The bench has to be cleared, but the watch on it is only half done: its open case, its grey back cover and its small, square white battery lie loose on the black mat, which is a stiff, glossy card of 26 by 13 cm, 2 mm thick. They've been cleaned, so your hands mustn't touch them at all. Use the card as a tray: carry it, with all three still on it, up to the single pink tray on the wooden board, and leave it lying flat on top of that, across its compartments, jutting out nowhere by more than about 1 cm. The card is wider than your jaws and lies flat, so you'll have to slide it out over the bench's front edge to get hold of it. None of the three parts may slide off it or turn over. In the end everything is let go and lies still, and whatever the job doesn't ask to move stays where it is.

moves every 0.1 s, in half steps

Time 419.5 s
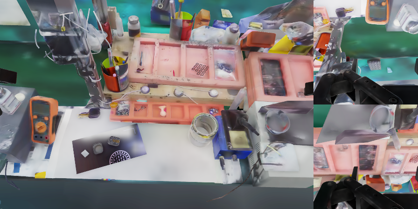C560 R606627332502589545400499506088e583580185 L403625341500588548400496507087e409582191

R488500503498502500460 L530498503504504508460
R476502503498504502460 L558498507509508516460
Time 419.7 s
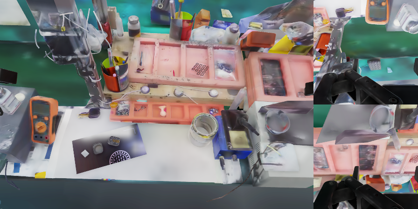C560 R605627332502589545400499506081e583580186 L405625341499588548400495508080e409582191

R470502503496506502460 L570496509511508517460
R448504507494510504460 L586498506513508519460
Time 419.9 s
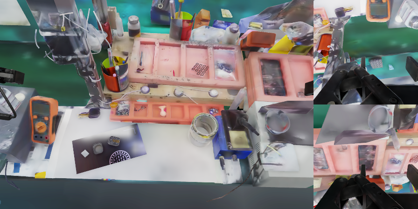C560 R604627333503589545400499508062e582579186 L410625342495587550401489511060e410582191

R430506509492512504460 L594500501515508519465
R430506507492512506460 L586500498515508517474
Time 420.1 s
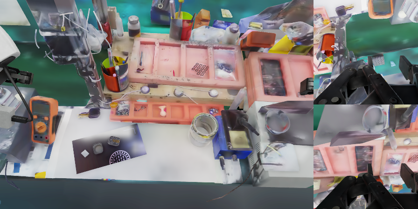C560 R599628334503590544401498511043e582579186 L416626343492585552402483513041e410582190

R420506508490514506467 L582502492515508517484
R412508508488516509476 L578504490515508515493
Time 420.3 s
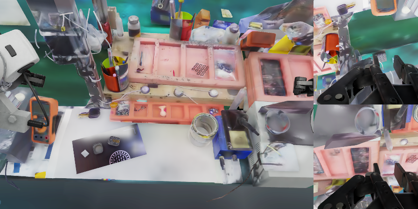C560 R594629334503590542401497514025e581578187 L422626343489583554404478515029e410583190

R402508509488518509485 L578504488515508517500
R424502508488514507494 L558504489513506511500
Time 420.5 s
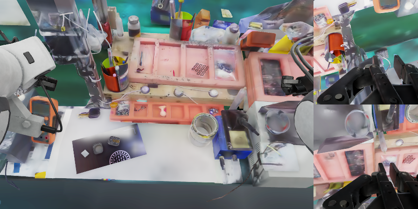C560 R587630335504591541402496518014e581577189 L428627342487582556405473517029e410584189

R424504508488514507500 L555506485515506513500
R418506506486516507500 L557510483515506513500
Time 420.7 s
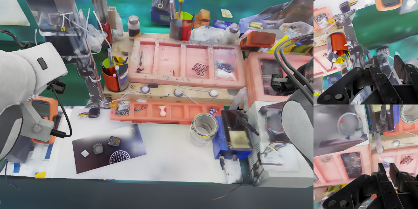C560 R582631336504592539402495521014e580575190 L432628342485580558406470518029e410584189

R406510507484518509500 L565514479517508517500
R422506506486514507500 L551510482515506513500
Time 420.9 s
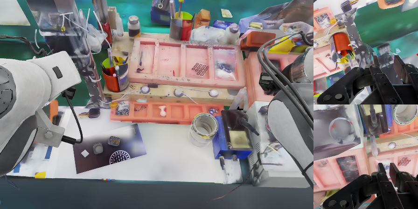C560 R576632337504593537403495525014e580573192 L437629340483578560408465519029e410585188

R420508506486514507500 L549512478515506513500
R416510506486516509500 L549516476515506515500
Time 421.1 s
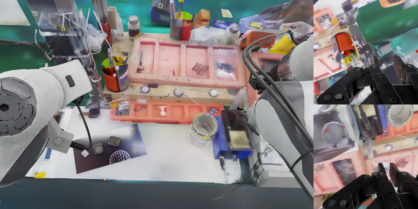C560 R571633337504593535404494528014e579572195 L441631339482576562410462520029e410586188

R406514507484518509500 L557520471517508517500
R424510504486514507500 L545516476515506513500
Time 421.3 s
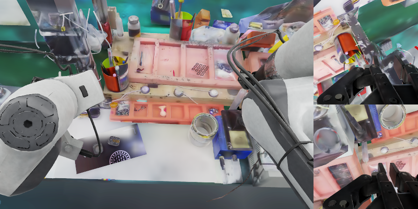C560 R565635338504594533406493532014e578570197 L445633337480574564412457521029e410587187

R422514506486514507500 L543518472515506513500
R416516506486516507500 L541522470515506515500
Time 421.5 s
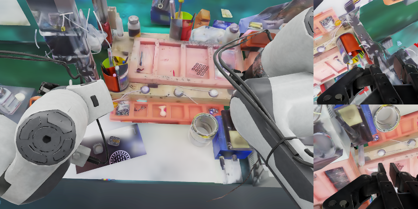C560 R560636339504595531407493535014e578568200 L449635335478572566414454522029e409588186

R404520505484518509500 L546528466517508517500
R422514504486516507500 L535520472515506513500
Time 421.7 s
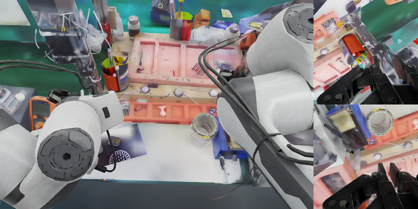C560 R554638339504596529408492539014e577566203 L453637333476570568417449523029e409589186

R422516504486516507500 L533522470517506513500
R418520504484518507500 L533526468517508513500
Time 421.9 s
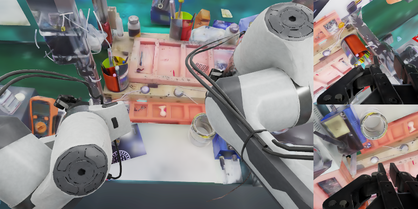C560 R548640340504596527410491542014e576564206 L455640331475568569419446523029e408590185

R408524504484520509500 L538532462519508517500
R428518505486516507500 L529524469517506513500
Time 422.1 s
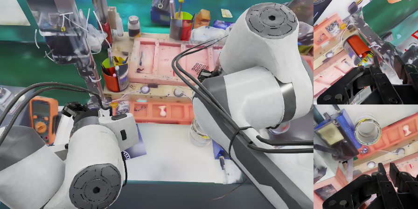C560 R542642340503597525412491546014e575563209 L459643328474564572422442523029e407591184

R428520507486516507500 L526526467517508513500e474516491
R424522510486518507500 L524530465515508513500e474514493
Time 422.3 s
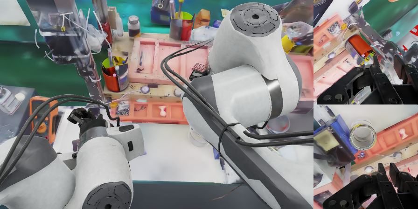C560 R538643340503597523413491548014e575562212 L460644326473562574424439523029e406591184

R412526510486520507500 L528538461515508517500
R428520509488516507500 L522532467513506513500
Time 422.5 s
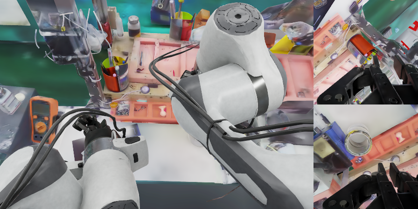C560 R532646340503598520416492553014e573560217 L463648323472558577428435523029e405593183

R426524512488516507500 L522536465513506513500
R423526514488518509500 L520542461511506515500
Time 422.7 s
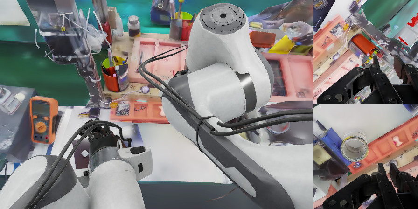C560 R527648340503598518417492556014e572559221 L465650321472555579431432523029e404593183

R413532514486520509500 L524550455511506517500
R427524516490516508500 L516540463509504514500
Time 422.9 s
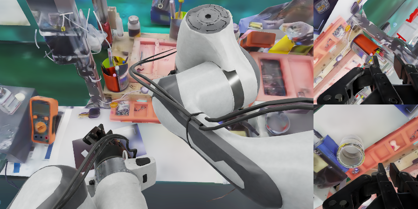C560 R521651340502599515420492559014e571558225 L467654318471551581434428523029e404593183

R425528516490516508500 L516542461509504514500
R423530518490518508500 L518546459511506515500
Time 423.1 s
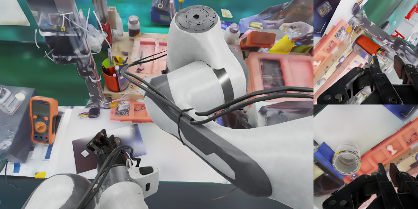C560 R516654340501599513422492562014e571557230 L468657316471549582437425522029e404594183

R413536518488518509500 L520554453511506517500
R431528517490514506500 L518542459509504514500
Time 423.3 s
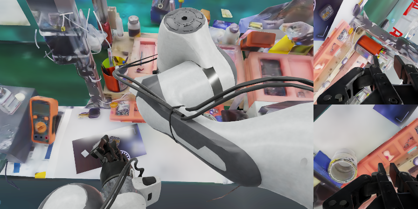C560 R511656340499599511425492566014e570556235 L469661314471545584441422522029e404594183

R431530519490514504500 L518542457509504514500
R427534520490516504500 L518544455509504516500
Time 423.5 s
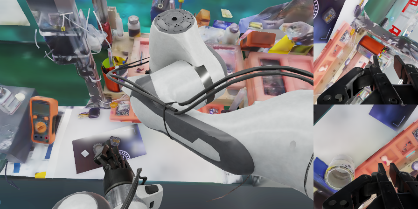C560 R506659341499600509427493568014e570555240 L470664311471543585445419521029e405593183

R417540520490520506500 L520554451511506517500
R431532517492516506500 L516542461511504514500
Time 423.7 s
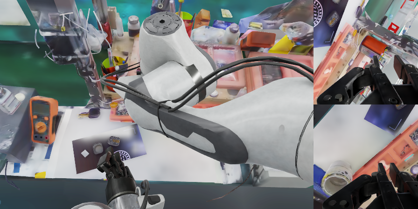C560 R501662341498600507430494571014e570555247 L471668308471539587449417521029e405594183

R429536517490516506500 L516544461511502514500e530492503
R427538518488516507500 L514548463511502515500e540494500
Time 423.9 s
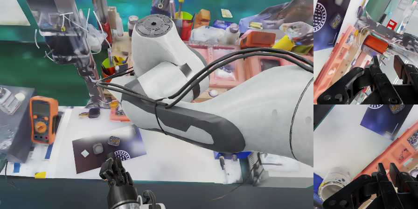C560 R497665342498600506433494574014e572556254 L472672305472536589452414520029e406594183

R417546518488518509500 L516556461511504517500
R429536515490514508500 L515546469509502514500
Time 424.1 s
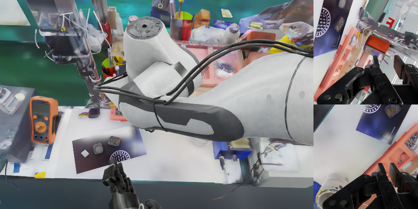C560 R492669342497600504436495577014e573557262 L473676303472533590457412519029e408594182

R427540514488516509500 L515546469509502516500
R422544512488516509500 L514550467511502515500
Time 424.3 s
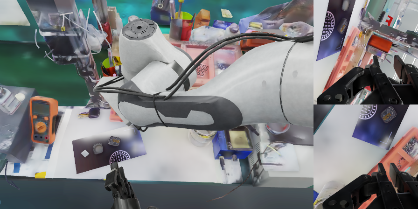C560 R488672343495600502439496579014e574559270 L473680301472531591460410518029e410595182

R412552510488518509500 L514558463513504517500
R430542509490514506500 L513544471511502514500
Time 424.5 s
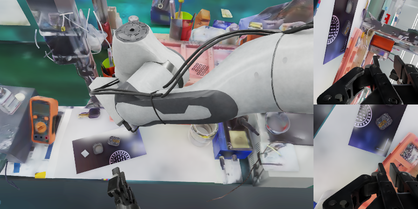C560 R482675343493600500442496581014e574561277 L474684298473528592464408517029e413596181

R430550511490516506500 L511546471511502515500
R431552515490518506500 L511550471513504515500
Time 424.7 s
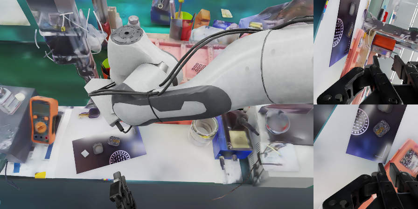C560 R478679343492600497445498583014e573564283 L474688296473525593468407516029e416597180

R425560518490520506500 L511560469515504517500
R439548515492514504500 L511546475513504513500
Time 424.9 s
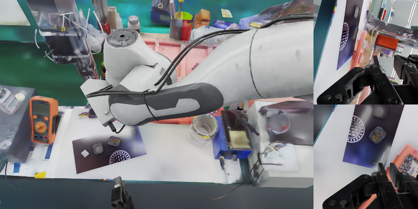C560 R473683343490599495448499586014e572567288 L474693293474523594473405516029e418599180

R439554515492514504500 L513546481515504513500
R437558517492516504500 L513548483517504515500
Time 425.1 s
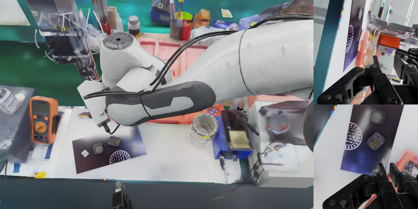C560 R469687343488599493451500587014e570571292 L474697292475521595477404515029e420601179

R429564517492518504500 L513558481519506517500
R443552515494516504500 L513546487517504513500
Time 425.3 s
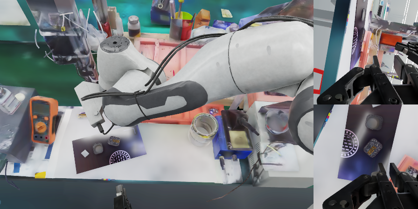C560 R465691343487599491455502589014e568574296 L474701290476518595481403513029e422604178

R443558515494516504500 L514550491519506513500
R443564517494516504500 L514554493519506513500
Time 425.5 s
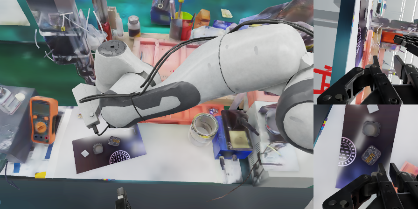C560 R462696343485598490458503591014e565578299 L475705289477515596485402511029e424608177

R443568517494518504500 L512562491519506515500
R451558516494514502500 L512554493517504513500
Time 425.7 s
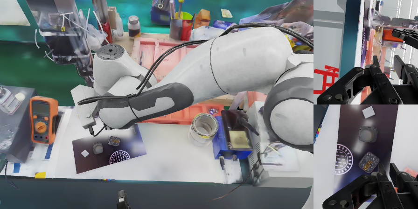C560 R458701343483598488461505592014e563581302 L475709288479511597490401509029e426612175

R457556514494514502500 L510550498517504511500
R465548518496512502500 L510544502514502509500
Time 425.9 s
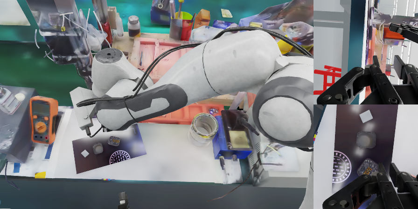C560 R456705343482597486464506593014e561585304 L475713287480508598493400507029e427617174

R469544518498512502500 L508540502512502507500
R473538515498510500500 L506536502512502507500
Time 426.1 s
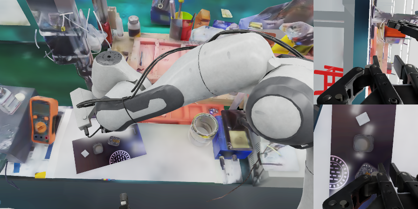C560 R454708343481597485466507594014e559587305 L476716287481506598496400506029e428620174

R477532513500508500500 L506530502512500505500
R479526513500508500500 L504526502510500504500
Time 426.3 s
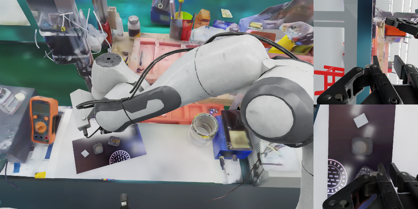C560 R453710343481597485467508594014e558589306 L476717287482505598497400504029e428622174

R481522513502508500500 L504524502510500504500
R483520513502506500500 L504522502508500504500
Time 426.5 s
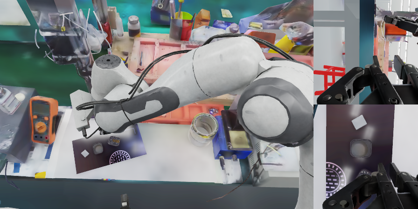C560 R452712343480597485469509595014e558591307 L476719287483504598499400503029e428624173

R485518513502506500500 L502522500508500504500
R485518513500506500500 L502522500508498504500
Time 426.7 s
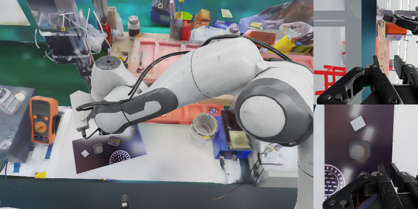C560 R451713343480597484469509595014e557592307 L476720287484503599500400503029e429625173

R489514513 L502516500508498502500
R491510512 L502512502508498502500
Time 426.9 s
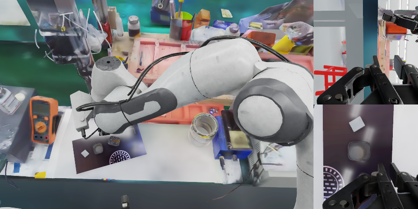C560 R451714343479597484470509595014e557592308 L476721287484502599500400502029e429626173

R491504512 L502508502506498500500
R493502512 L502506502506498500500
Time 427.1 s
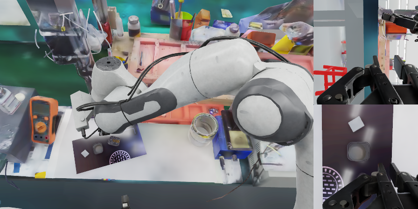C560 R451715344479596484470509595014e556593308 L476721287484502599500400502029e429627173

R492500510 L502506502506496500500
R494500508 L502506502506496500500
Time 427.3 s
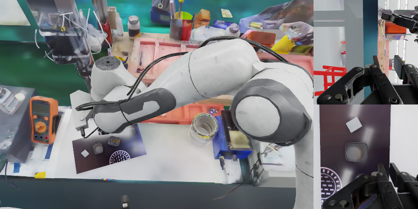C560 R450715345479597485471509595014e556593308 L476721287483501599500400501029e429627173

R496500504 L502506502
L502506502
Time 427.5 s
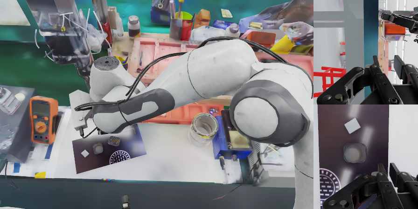C560 R450715345479597485471508595014e555593308 L476722287483500598500400500029e430629173

hold
hold
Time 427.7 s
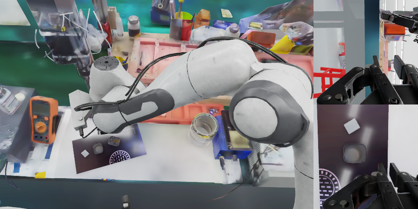C560 R450715345479597485471508595014e555593308 L477722287482499598500400499029e430630173

hold
hold
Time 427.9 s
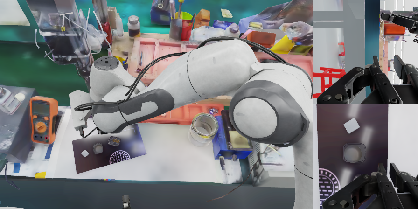C560 R450715345479597485471508595014e555593308 L477722287482499598500400499029e430630173

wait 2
R498506500
R496510502
R494516504
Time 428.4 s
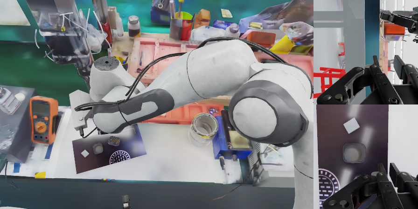C560 R450715345479597485472509595014e555594308 L477722287482499598500400499029e430630173

R492518506
R490520508
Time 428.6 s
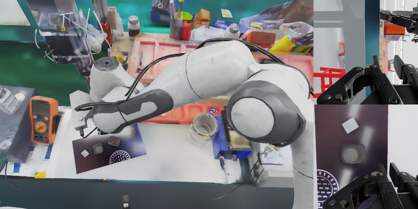C560 R449717345479597485472509596014e555595308 L477722287482499598500400499029e430630173

R488518509502500500500
R490520506
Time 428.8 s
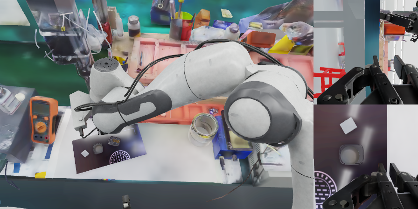C560 R449718346480597485472509596014e554596309 L477722287482499598500400499029e430630173

R492520506
R494514504
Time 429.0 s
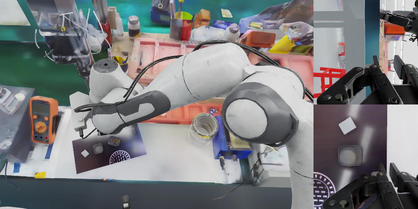C560 R449719346480597485472509596014e553597309 L477722287482499598500400499029e430630173

R496514506
R496514506
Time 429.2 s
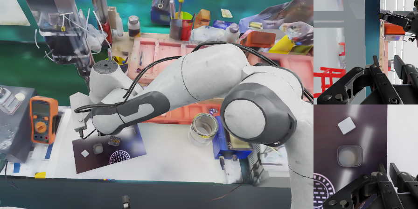C560 R449720346480597485472510596014e553597309 L477722287482499598500400499029e430630173

R496514506 L498496502
R496516504 L498496502
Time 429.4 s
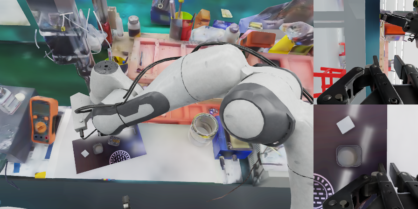C560 R449721346480597484472510596014e553598309 L477722287482499598500400499029e430630173

R496516504 L498496504
R500500500500500500500
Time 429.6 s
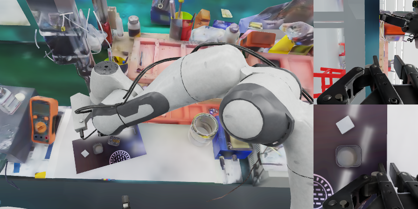C560 R449721346480597485473510596014e553598309 L476722287482499598500400499029e430630173

hold
hold
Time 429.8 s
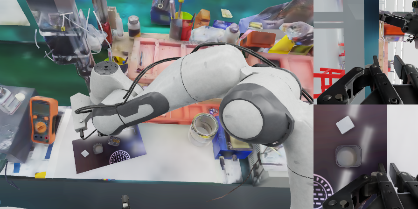C560 R449721346480597485473510596014e553598309 L476722287482499598500400499029e430629173

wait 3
R502506498
R504510494502500502500
R508510490
R511510483
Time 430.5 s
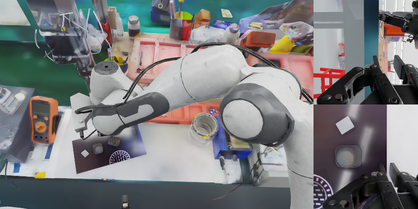C560 R448721346479597485473509596014e553598309 L476722287482499598500400499029e430629173

R511510483
R517510477
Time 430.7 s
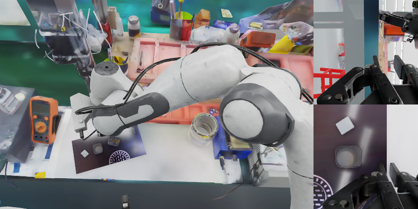C560 R448721346479597485473509596014e553598309 L476722287482499598500400499029e430629173

R521510473
R523510473
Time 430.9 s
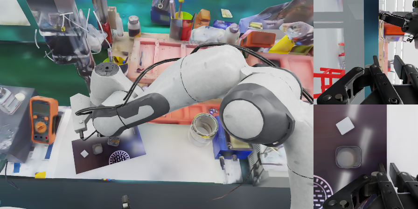C560 R448721345478596485473508596014e553598309 L476722287482499598500400499029e430629173

R527510469
R530510466
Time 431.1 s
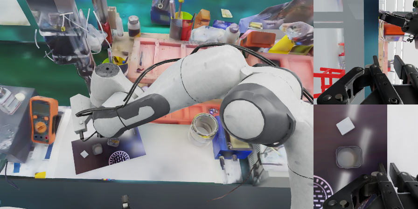C560 R448721345478596486473508596014e553597309 L476722287482499598500400499029e430629173

R531510468
R531510470
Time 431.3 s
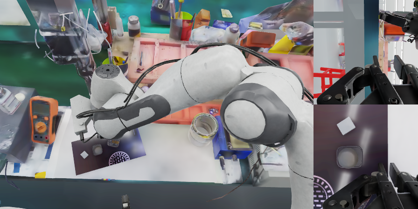C560 R448721344478596486473508596014e553597309 L476722287482499598500400499029e430629173

R529510475
R529510477
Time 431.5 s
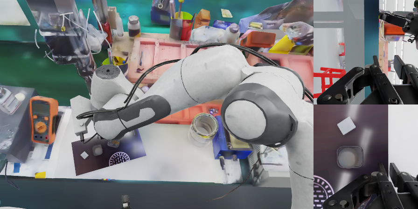C560 R448721344478596486473508596014e553596308 L476722287482499598500400499029e430629173

R527510479
R527510481
R527510481
R527510481
R527510481
R529510477
R531510474
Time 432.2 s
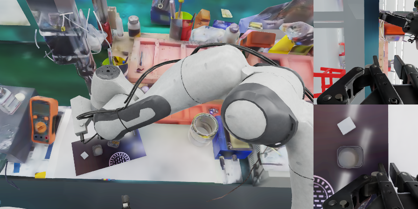C560 R448721343478596486473507596014e553596308 L476722287482499598500400499029e430629173

R535510468
R538510464
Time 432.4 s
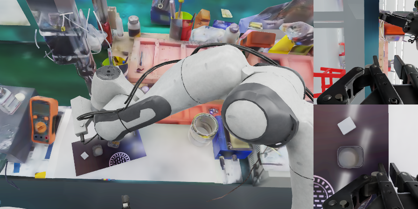C560 R449721343477596486473507596014e553596308 L476722287482499598500400499029e430629173

R540510460
R542510458
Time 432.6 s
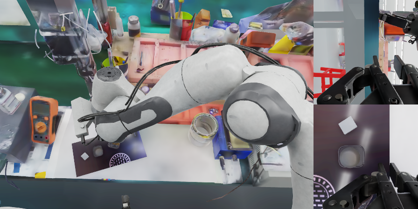C560 R449721342477596486473507596014e553595308 L476722287482499598500400499029e430629173

R542510456
R544510456
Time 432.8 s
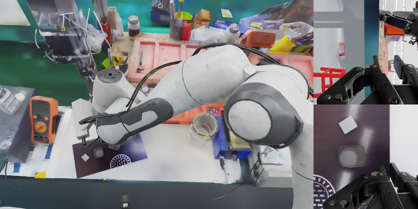C560 R450721340477596487473507596015e554594307 L476722287482499598500400499029e430629173

R544510454
R544510454
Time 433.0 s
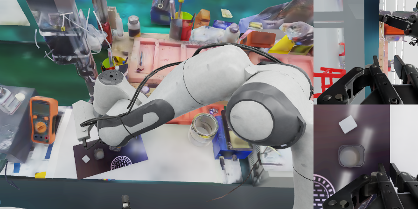C560 R451721339477597487472507596015e554593307 L476722287482499598500400499029e430629173

R544510454
R544510452
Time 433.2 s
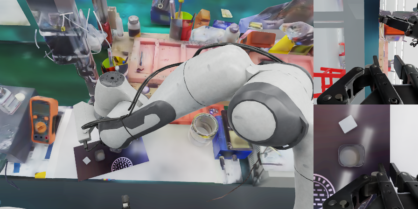C560 R452721338478597487472506596015e555592306 L476722287482499598500400500029e430629173

R544510452
R544510452
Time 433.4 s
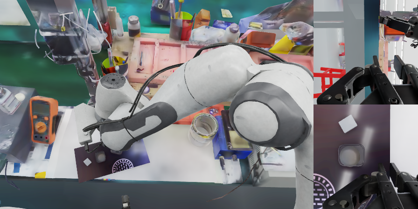C560 R453721336478597487472506596015e555591306 L476722287482499598500400500029e430629173

R544510452
R544510452
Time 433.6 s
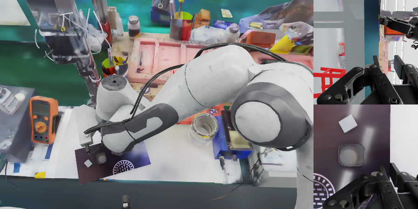C560 R454721335478597487472506596015e555590305 L476722287482499598500400500029e430629173

R544510450
R544510450
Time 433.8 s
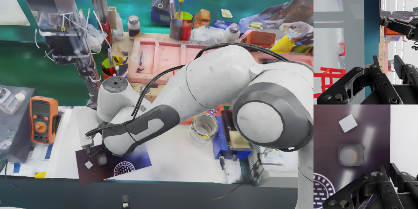C560 R455721334478597488472506596015e556589305 L476722287482499598500400499029e430629173

R544510448
R544510448
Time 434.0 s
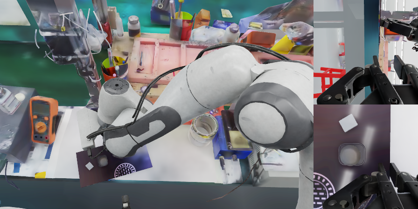C560 R456721332478597488472506596015e556588304 L476722287482499598500400499029e430629173

R544510448496500496500
R544510448496500496500
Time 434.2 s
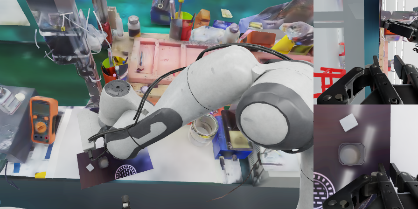C560 R456721331478597488472506596015e556587304 L476722287482499598500400499029e430629173

R543510446494500496500
R544510448494500496500
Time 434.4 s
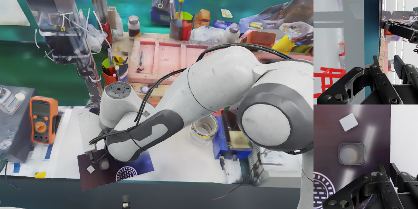C560 R457721330478597488472506596015e556586303 L476722287482499598500400499029e430629173

R544510448494500496500
R544510448
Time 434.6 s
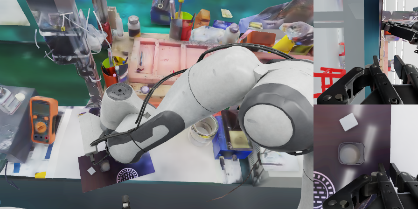C560 R458721328478597488472506596015e557586303 L476722287482499598500400499029e430629173

R544510448
R543510446
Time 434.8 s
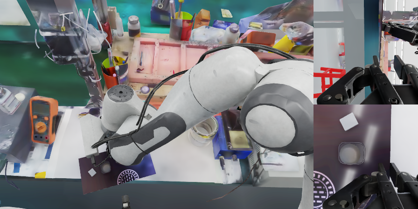C560 R459721327478597488472506596015e557585302 L476722287482499598500400499029e430629173

R543510446
R543510446
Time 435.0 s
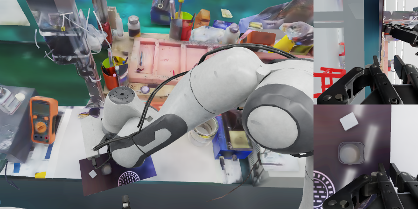C560 R460721325478597488472506596015e557584302 L476722287482499598500400499029e430629173

R544510448
R544510448
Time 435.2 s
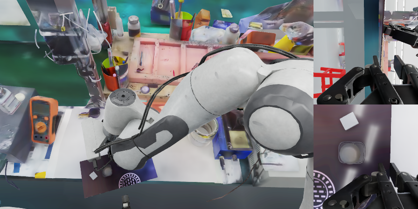C560 R461721324478597488472506596015e557583301 L476722287482499598500400499029e430629173

R540510452
R540510452
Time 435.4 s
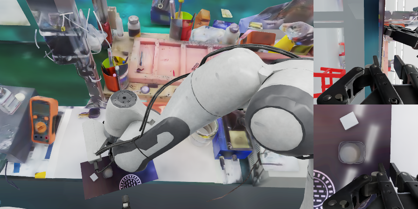C560 R462721322478597488472506596015e558583300 L476722287482499598500400499029e430629173

R540510452
R540510454
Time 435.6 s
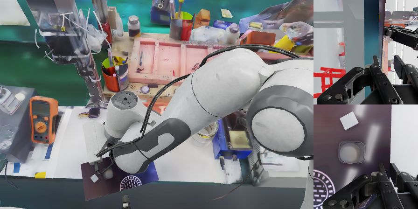C560 R462721321478597488472506596015e558582300 L476722287482499598500400499029e430629173

R536510458
R534510462
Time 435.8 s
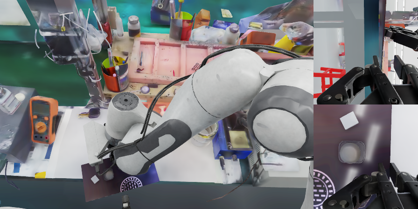C560 R463721321478597488472506596015e558582300 L476722287482499598500400499029e430629173

R532510466
R531510468
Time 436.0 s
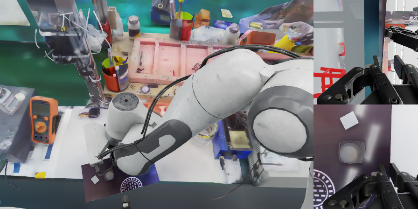C560 R463721320478597488472506596015e558582300 L476722287482499598500400499029e430629173

R531510468
R531510468
R531510468
R531510468
R514508489 L496502510500498500500
R496504508 L491502520500494500500
R496500508 L487504531500490500500
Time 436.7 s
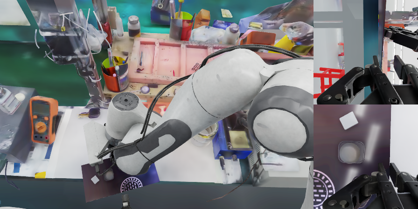C560 R463721321478597487473506596015e558582300 L476721288482499598500400499029e430630173

R498496508 L484506539498486500500
R502484504 L484508539498486500500
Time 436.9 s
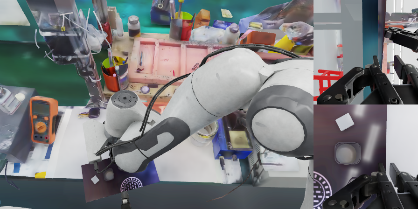C560 R462721322478597487473507596015e558582300 L475721291480498598501400498029e432631173

R506470500 L484510535496486498500
R514444501 L485510525496488498500
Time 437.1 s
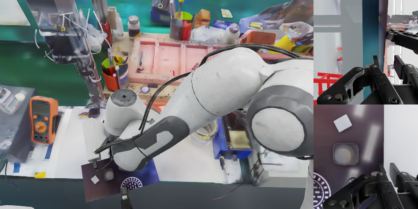C560 R461720323478597487474507596015e558582300 L475721294478498597501400498029e434632174

R522420503 L487510519496490498500
R536400506 L488508509496492500500
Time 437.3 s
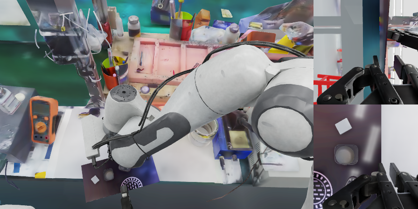C560 R461716324478596486474508596015e560580299 L475721295476498597500400498029e436632174

R548392508 L490508504496492500500
R558396503500494496500 L490508500496494498500
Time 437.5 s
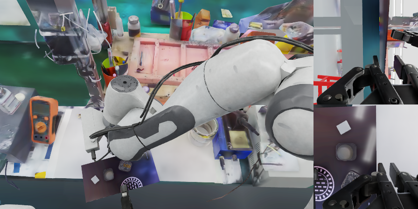C560 R462708326477596486474508596015e563576297 L475721295476498597501400498029e436632175

R570402499502494496500 L492508500496494498470
R578408496502494496500 L490508500496494498470
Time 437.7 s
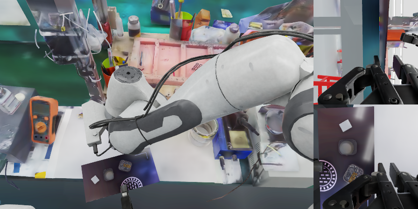C560 R465701328477596486474508596015e567572293 L474721295476498597501400498022e436632175

R582416494502494496500 L490508500496494498473
R590420496502494494540 L492508500498496498483
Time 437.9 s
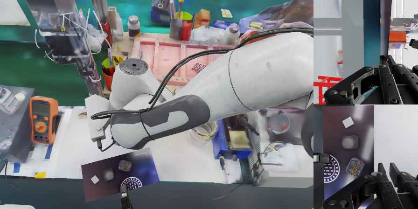C560 R467696328476596486474508596015e569569290 L474722295475499597500400499007e436632175

R594422495502496494540 L494506500498496500492
R594426495502496494540 L496504500
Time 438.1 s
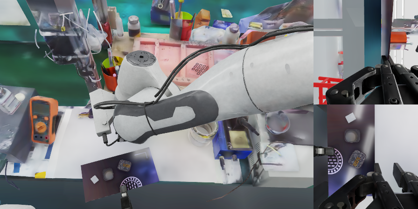C560 R473689330476596485474508596030e572565284 L474722296474499597500400499003e437632175

R598428495502496494540 L498504498
R602432495504496492540 L498504498
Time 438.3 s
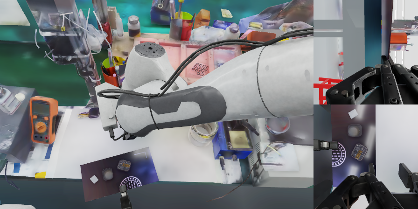C560 R477684331475596484474509596048e574561277 L473722296473499596500400499003e437632175

R602436495504496492540 L500502496
R604440497504496492536 L502492496
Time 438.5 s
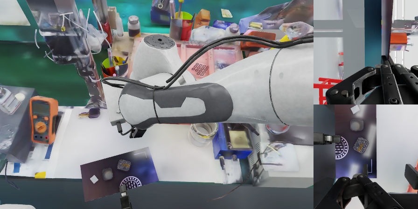C560 R483679332476596484474509596065e574558270 L473722296473499596500400499003e437632175

R606442495504496492527 L502482496500502500497
R606444495506496492519 L502472496
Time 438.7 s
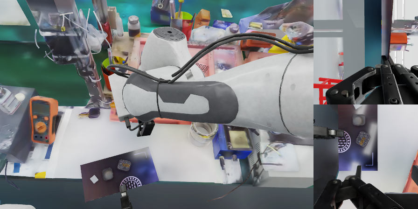C560 R488674332476596484473509596082e574557263 L473722296473500596500400500003e437632175

R620440498506496492510 L508444498500506500497
R632434502504498494500 L514416497498508500497
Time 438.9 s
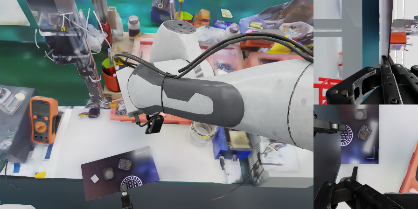C560 R494670333477596484473509596088e573555255 L475720296473500596500400500003e436631175

R632438500504498494500 L524396499498510500497
R624444498504498496500 L530388499498512502497
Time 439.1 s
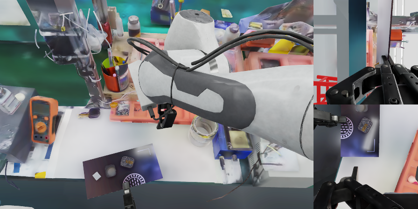C560 R503664335477596485473509596088e572555248 L477713297475500597499400500003e434628174

R614452492 L534390500498512502497
R584472488 L520420499498510502497
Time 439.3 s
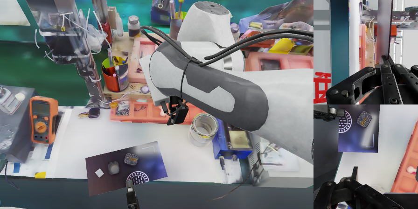C560 R508661336478596485472508596088e572555244 L480708297477500597499400500003e432625174

R581476486 L526430507498510502497
R585476486 L537434514500510504497
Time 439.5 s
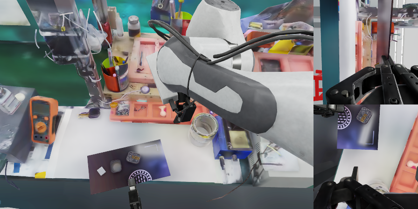C560 R514658336478597486472508596088e571555240 L483702297478502598499400501003e431621174

R596472489 L553426521500512504497
R578478488 L539440518502508502497
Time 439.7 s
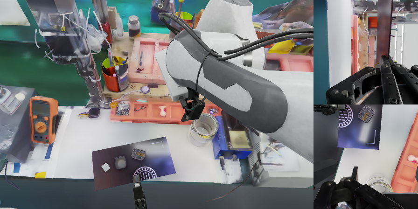C560 R519656337478597486472508596088e572555237 L487698299480502598499400502003e431620175

R580478488 L543446524500508502497
R583480486 L550452532502510502497
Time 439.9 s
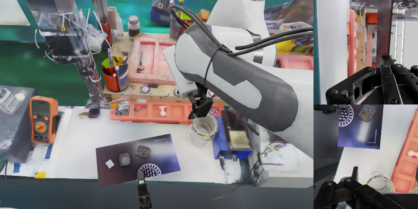C560 R523654337478597486472507596088e572556235 L491695301481503598499400502003e432619175

R596476487 L560450543502512504497e518512503
R579484486 L546460538502508504497
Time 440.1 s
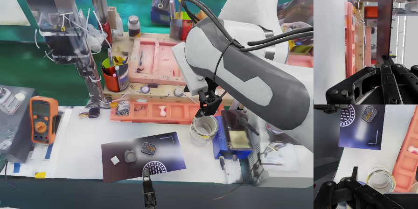C560 R528651337477596486473507596088e572556234 L495693303483504599499400504003e433619175

R585484486 L547462552504508504497
R591486484500498494500 L553466562506510504497
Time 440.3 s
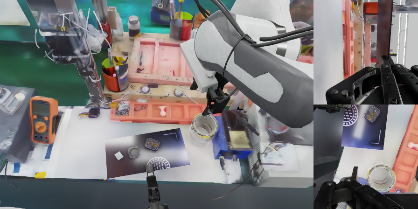C560 R533650338477596486473507596088e572556232 L498691306485505599499400505003e435620176

R603482485500498494500 L564464571506510504497
R585488484500498494500 L549470558508508504497
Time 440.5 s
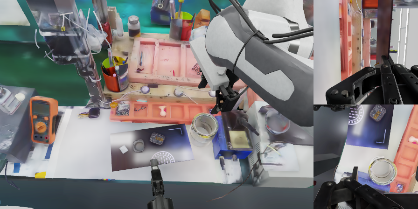C560 R539648338477596487473507596088e572556231 L501689311486506599499400505003e439621177

R587488482498498494500 L549474564508508504497
R591490482498496494500 L549478570508510504497
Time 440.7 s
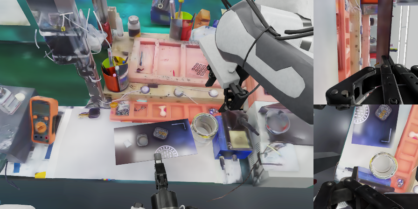C560 R543646338477596487473507596088e572556230 L504689315487506599499400506003e442623178

R601488481498496494500 L554478581508512504497
R583492482 L543480564508508504497
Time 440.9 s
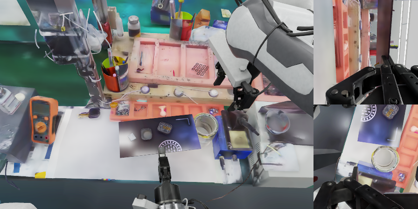C560 R549645339477597487473507596088e572556230 L507688320489506599499400506003e446626179

R579494480 L537482570508508504497
R579494478 L538484576506510502497
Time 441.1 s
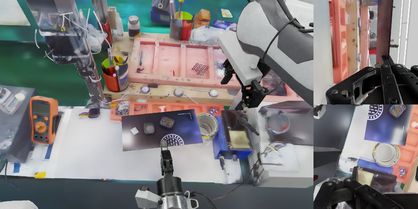C560 R554644339477597487473507596088e572556229 L509688325490506599499400506003e450628181

R589492478 L538486588506512502497
R571496479 L529484571508510502497
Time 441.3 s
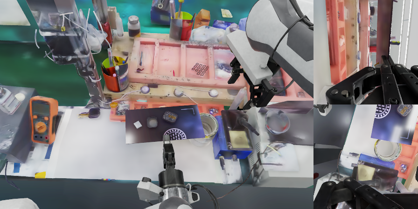C560 R559643339478597487473507596088e573556229 L511688331492507599499400507003e454631183

R569496479 L526488575508508504497
R569498479 L524490579508510504497e554548537
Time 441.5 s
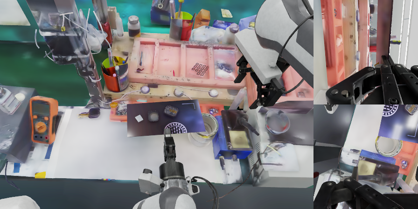C560 R563642339478597487473507596088e573556229 L512688336493506600500400506003e458634185

R575496476 L526492589508512502497e560554545
R561498477 L519492571506508500497
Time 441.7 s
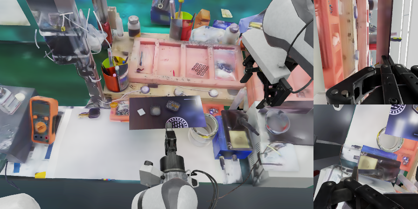C560 R567642338478597487473507596088e573556229 L513688342496506600501400506003e462636188

R559498477 L516496577506508498497
R559498477 L516498581506508498497
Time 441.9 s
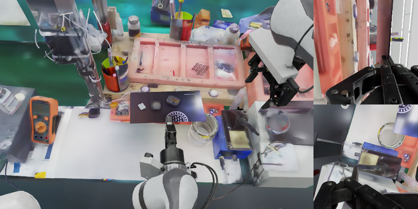C560 R570642338478597487473507596088e573556229 L514688347496507600501400507003e466639191

R563498477 L516498591506512498497
R551498478 L513496571508510498497
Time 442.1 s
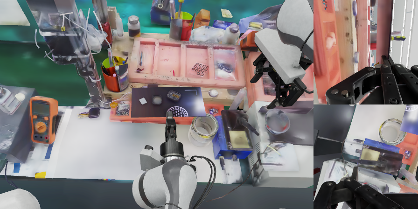C560 R574641338478597487473507596088e573556229 L514688353498508600501400508003e469642195

R547498480 L510496578508510498497e538564550
R547498480 L510498580508510498497e537568556
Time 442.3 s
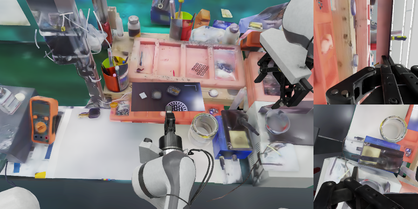C560 R576641338478597487473506596088e574556229 L514689358500507600502400507003e472646198

R551498478 L510500590506512498497
R541498480 L509498572506508498497
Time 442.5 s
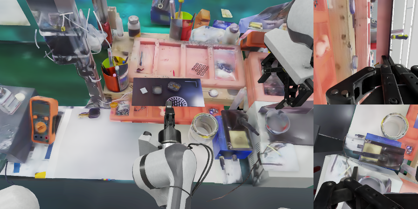C560 R579641338478597487473506596088e574556229 L514689364501507600501400507003e475649203

R537498480 L508500576506508498497
R533498480 L507500572506508498497
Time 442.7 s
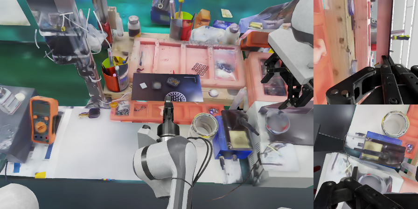C560 R580641338478597488473506596088e574556229 L514690368502507600502400507003e477652206

R533500480 L509500570506510496497
R531498480 L511500568504508496497
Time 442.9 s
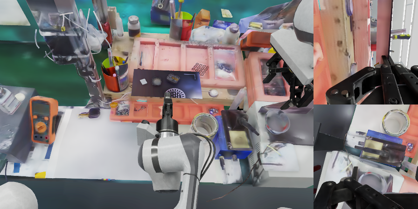C560 R582641337478597488473506596088e574556229 L513690374504506600502400506003e481652211

R529500481 L511500560504508496497
R525500481 L510500550504506496497
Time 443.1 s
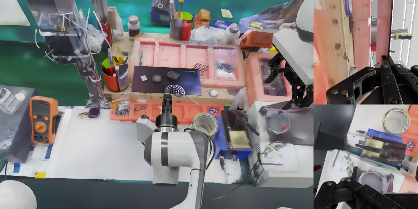C560 R583641337478597488473506596088e574556229 L513691378505507600502400507003e483652216

R523500481 L510498540504506496497e518504541
R521500481 L510496534504506496497e516502533
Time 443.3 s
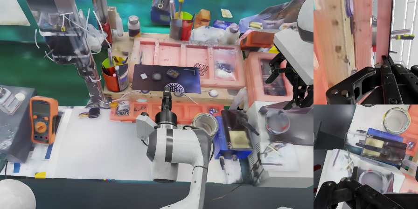C560 R583641337478597488473506596088e574556229 L513692380506507600503400507003e485651219

R521500483 L509492530506506496497
R521500483 L511490527506506496497
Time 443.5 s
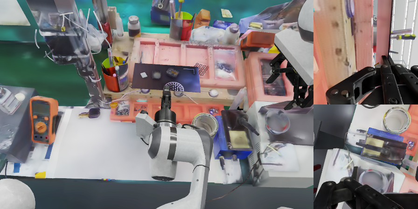C560 R584641337478597488473506596088e574556229 L513693382506507600503400507003e486651221

R521500483 L511488525506504496497e513482525
R521500483 L511486525506504496497e515470525
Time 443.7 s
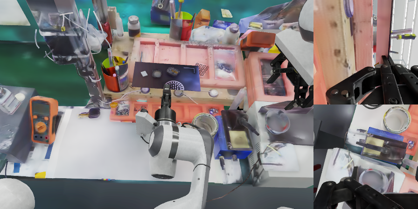C560 R584641337478597488473506596088e574556229 L513692384507506600503400506003e486651222

R519500483 L509488520504504494497
R517500483 L509494512502504494497
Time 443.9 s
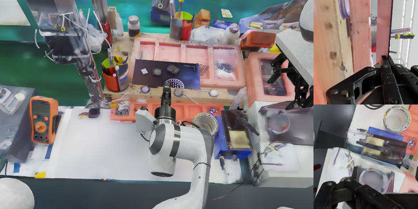C560 R584641337478597488473506596088e574556229 L513692385507505600504400505003e487651223

R517500483 L508494504500502494497
R517500483 L510494500500502494497
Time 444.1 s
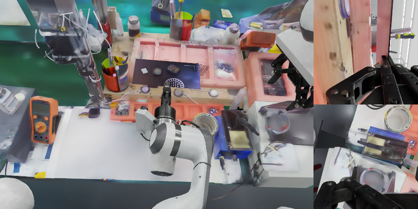C560 R585641336479597487473507596088e574556229 L513692386508506600504400505003e487651224

R513500485 L508494500500502494497
R508498492 L506494500502502494497
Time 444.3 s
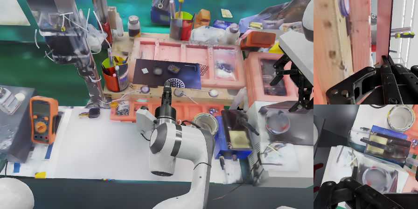C560 R586641335479597486472508596088e574556230 L514691385508505600503400505003e487650224

R502498494 L504494500
hold
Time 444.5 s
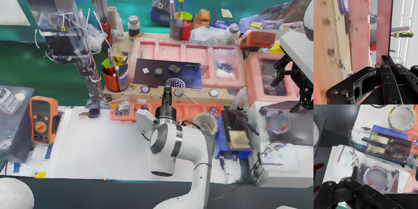C560 R587641335479597485472508596088e574556230 L514691385509505600502400505003e487649224

hold
hold
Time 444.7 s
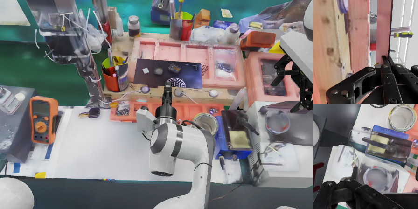C560 R586640335479597486472508596088e573556229 L515691385509505599501400505003e487648224

hold
hold
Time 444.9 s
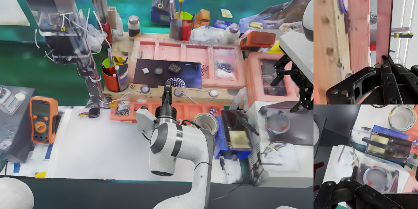C560 R586640335480597486471508595088e573556229 L514691385509505600500400505003e488648224

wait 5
L502506504
L502514508498502500497
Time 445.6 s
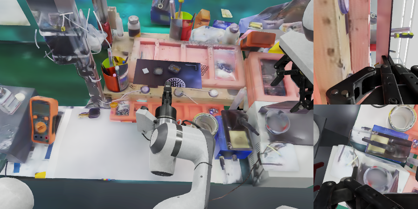C560 R586640335480597486472508596088e573556229 L514691385509505599501400505003e488648224

L502522510e511470519
L501526512e515460525
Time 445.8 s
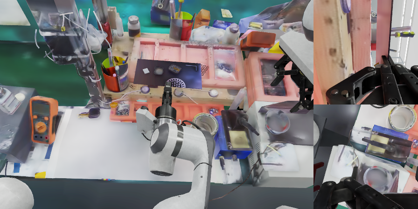C560 R586640335480597486472508596088e573556229 L515693386510505599501400505003e488647225

L501528512
L500524508
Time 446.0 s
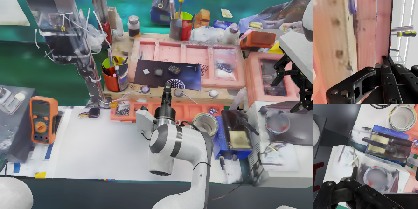C560 R586640335480597485472508596088e573556229 L515695387510505599501400504003e489646226

L502516504494500498497e513434525
L502510502e513426525
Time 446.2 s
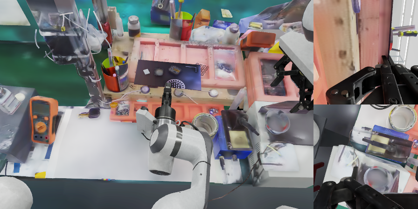C560 R586641335480597485472508596088e573556229 L515696387511504599502400504003e489644228

L500508500494498498529
L498506498494496498529
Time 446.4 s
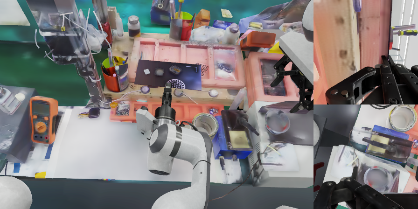C560 R586641335480597485472508596088e573556229 L515696388511504599500400504008e490640229

L496506498494496500527
L496506498496498502518
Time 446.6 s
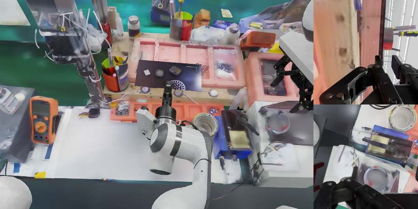C560 R586641335480597485472508596088e573556229 L515696388511505599499400505027e490638230

L494506498496498504509
L494506498
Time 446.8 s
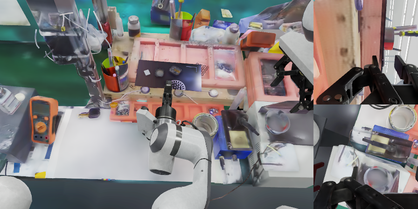C560 R586641335480597485472508596088e573556229 L515696387511506599500400506031e491638230

L494504498
L496502498
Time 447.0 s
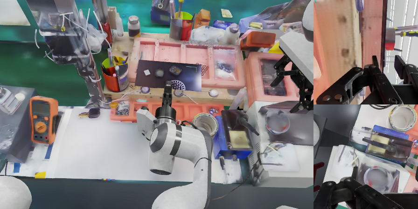C560 R586641335480597485472508596088e573556229 L515697387510507599501400507031e491637230

hold
hold
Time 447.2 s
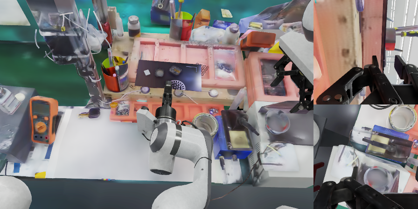C560 R586641335480597485472508596088e573556229 L515697387510507599501400507031e491636230

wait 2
L496504494496498500500
L495508488492498500500
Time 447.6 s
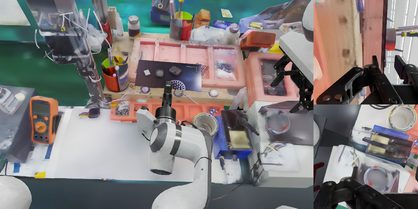C560 R586641335480597485472508596088e573556229 L515697387510507599501400507031e491636230

L495508476492500510500e498460494
L494508464493500522500e495456486
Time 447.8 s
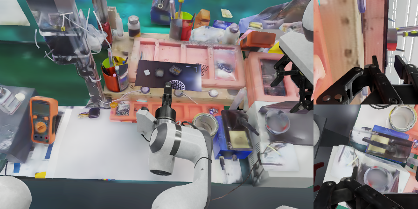C560 R586641335480597485472508596088e573556229 L515698386510509599504400509031e491635230

L494506454495502530500
L496500450498504534500
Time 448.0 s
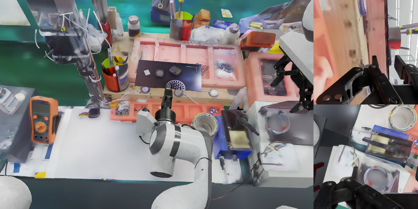C560 R586641335480597485472508596088e573556229 L514699384509511599512401510031e490632229

L496496452501504530500
L496496456501504526500e486478467
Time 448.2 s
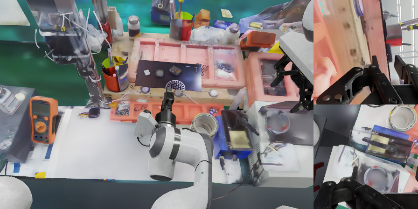C560 R586641335480597485472508596088e573556229 L514699381510512599520403510031e490630228

L494496468507508562500e491494470
L495496480511512600500
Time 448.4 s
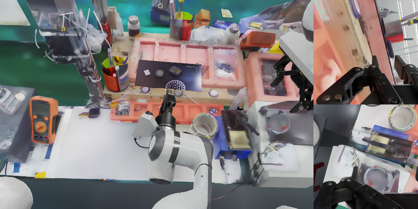C560 R586641335480597485472508596088e573556229 L514699379510513599536407509031e489629226

L496494490514514627500
L496494494515516641500
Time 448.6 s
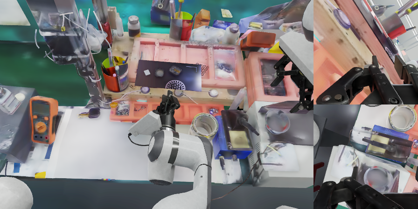C560 R586641335480597485472508596088e573556229 L514700378509513599563422504031e489629226

L498492496515518649500e495524482
L500492496516520655500e495526480
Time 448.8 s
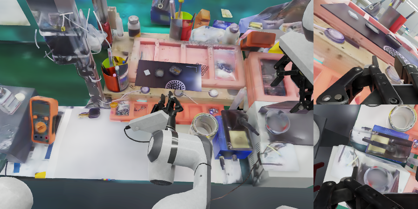C560 R586641335480597485472508596088e573556229 L514700378509513599586450499031e489629225

L502490502514518627500
L502490508511514600500
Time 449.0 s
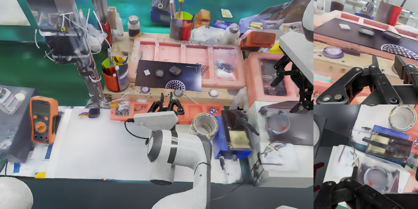C560 R586641335480597485472508596088e573556229 L514700378509514599598480494031e489629226

L503490518509510562500e502514506
L503492528506506534500e507510520
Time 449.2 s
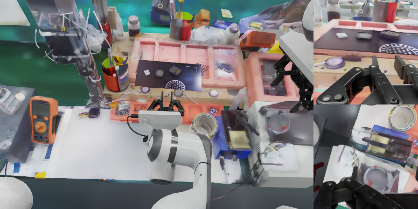C560 R586641335480597486472508596088e573556229 L514699379509513599600495492031e489629226

L504494538505504516500
L508496546502502508500
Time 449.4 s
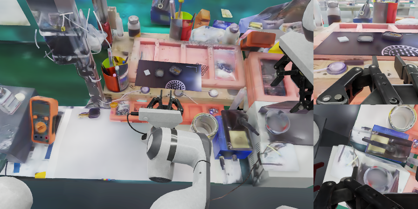C560 R586641335480597486472508596088e573556229 L513699381508513599600498492031e490629227

L514498549
L516498547
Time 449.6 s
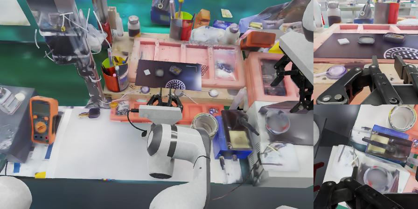C560 R586641335480597486472508596088e573556229 L513699384508513599600499492031e490629230

L518500537e510498540
L518500533e508496536
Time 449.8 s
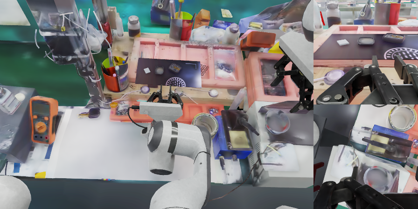C560 R586641335480597486472508596088e573556229 L513698387508513599600499492031e491629233

L517500527
L517502525
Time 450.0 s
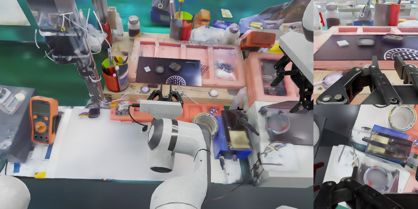C560 R586641335480597486472508596088e573556229 L513698388508512599600499492031e492628234

L515504523
L515504523
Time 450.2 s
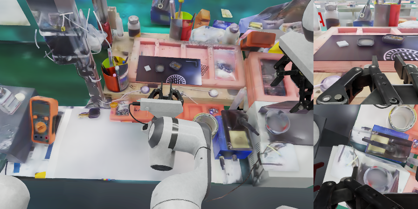C560 R586641335480597486472508596088e573556229 L513698390508512599600499492031e492628236

L513504523
L513506517
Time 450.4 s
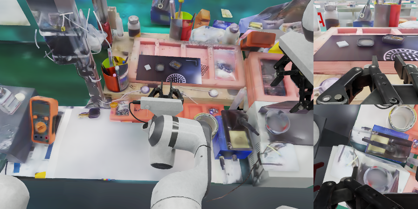C560 R586641335480597486472508596088e573556229 L514698391508512599600500492031e492628237

L513506513e503496518
L512506507e503496514
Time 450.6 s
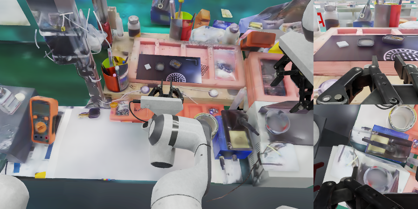C560 R586641335480597486472508596088e573556229 L514698392508512599600500492031e492628238

L512506505
L512504503
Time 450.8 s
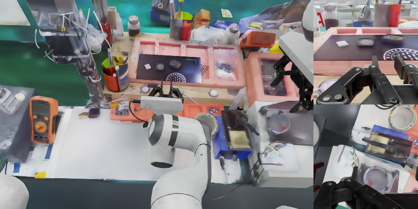C560 R586641335480597486472508596088e573556229 L514698392508512599600500492031e492628238

L512504503
L510504504
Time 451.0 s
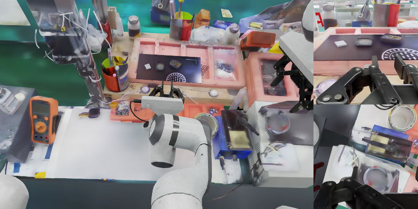C560 R586641335480597486472508596088e573556229 L515698392509512599600500491031e492627238

L506504504
L502502504
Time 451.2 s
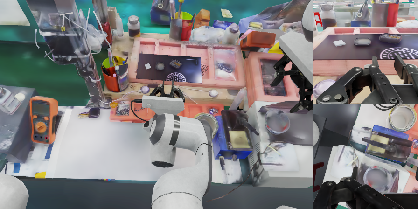C560 R586641335480597486472508596088e573556229 L515699392509513599600500491031e492628239

hold
hold
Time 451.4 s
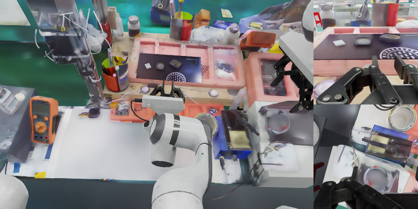C560 R586641335480597486472508596088e573556229 L515699392509513599600500491031e492628239

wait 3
L497498486
L497498472
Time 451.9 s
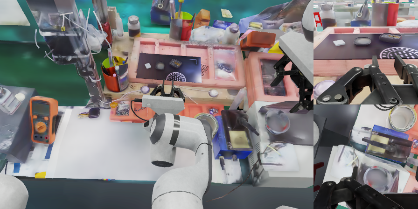C560 R586641335480597486472508596088e573556229 L515699392509513599600500491031e492627239

L495486448
L492472424
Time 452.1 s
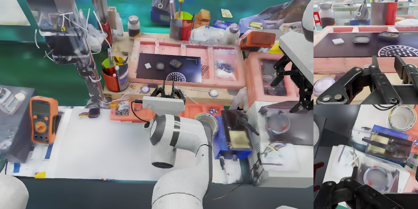C560 R586641335480597486472508596088e573556229 L516699390510513599600500490031e492627237

L488452412502500500540
L482434411502498500540
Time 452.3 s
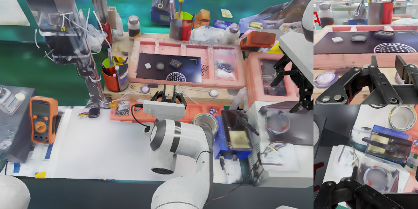C560 R586641335480597486472508596088e573556229 L517698386511514598599500489034e491626234

L478416423502496500540
L473408433502494498540
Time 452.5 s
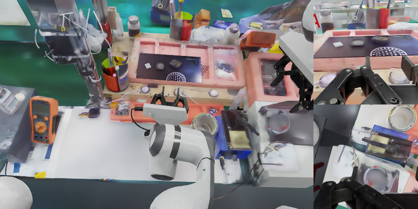C560 R586641335480597486472508596088e573556229 L517692380512512599599501488056e489622227

L472430453500494498535
L470458469498494498526
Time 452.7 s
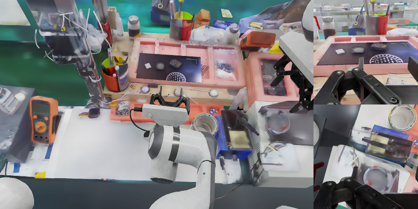C560 R586641335480597486472508596088e573556229 L517687377512511599599501488075e487618224

L473482481498494498517
L477492489498494500508
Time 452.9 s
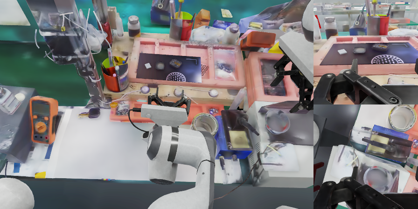C560 R586641335480597486472508596088e573556229 L516686376511512599599500489087e486616223

L482492491
L486492491
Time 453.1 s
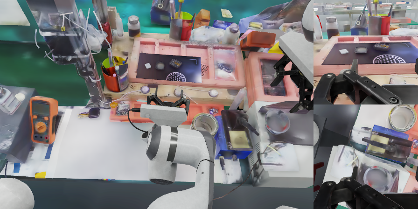C560 R586641335480597486472508596088e573556229 L515686376510512599599501490087e486616223

L488492491
L494492490
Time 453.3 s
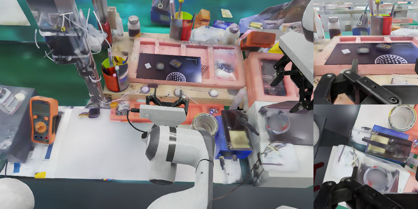C560 R586641335480597486472508596088e573556229 L514685376509512599600500491087e486616222

L498494492
L500498496
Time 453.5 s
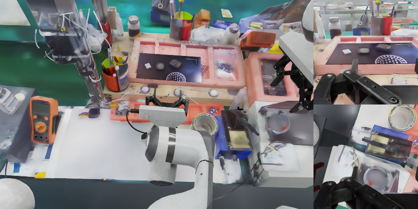C560 R586641335480597486472508596088e573556229 L514685375509512599600500491087e485616221

hold
hold
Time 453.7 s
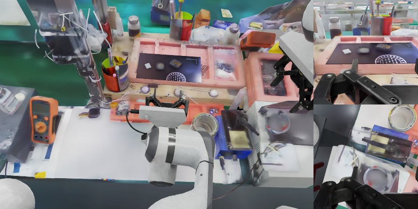C560 R586641335480597486472508596088e573556229 L514685374509513599600500491087e485616221

L500502504
L500502504
L500502504
L500502504
L500502504
L500502504
L500502504
L500502504
L500502504
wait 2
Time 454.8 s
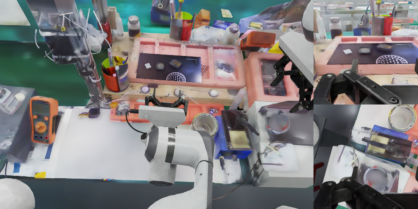C560 R586641335480597486472508596088e573556229 L513685375509512599600501491087e485616221

L504502502
L504502500
L504500500
L506500500
L506500500
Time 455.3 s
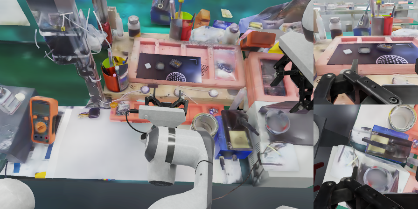C560 R586641335480597486472508596088e573556229 L513685375509512599600501491087e485616221

hold
hold
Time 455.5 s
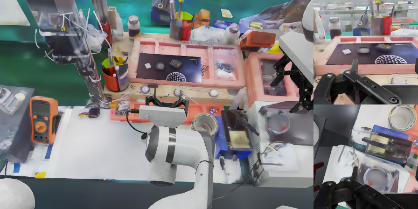C560 R586641335480597486472508596088e573556229 L514685375509512599600501491087e485616221

hold
hold
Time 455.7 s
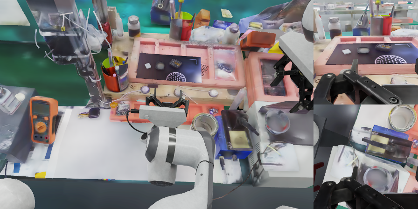C560 R586641335480597486472508596088e573556229 L514685375509512599600501491087e485616221

hold
hold
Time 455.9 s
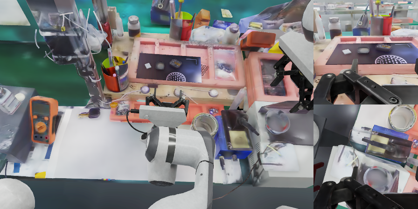C560 R586641335480597486472508596088e573556229 L514685375509512599600501491087e485616221

hold
hold
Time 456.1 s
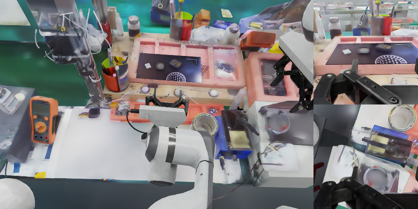C560 R586641335480597486472508596088e573556229 L514685375509512599600501491087e485616221

hold
hold
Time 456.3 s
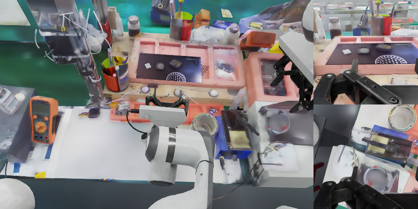C560 R586641335480597486472508596088e573556229 L514685375509512599600501491087e485616221

done
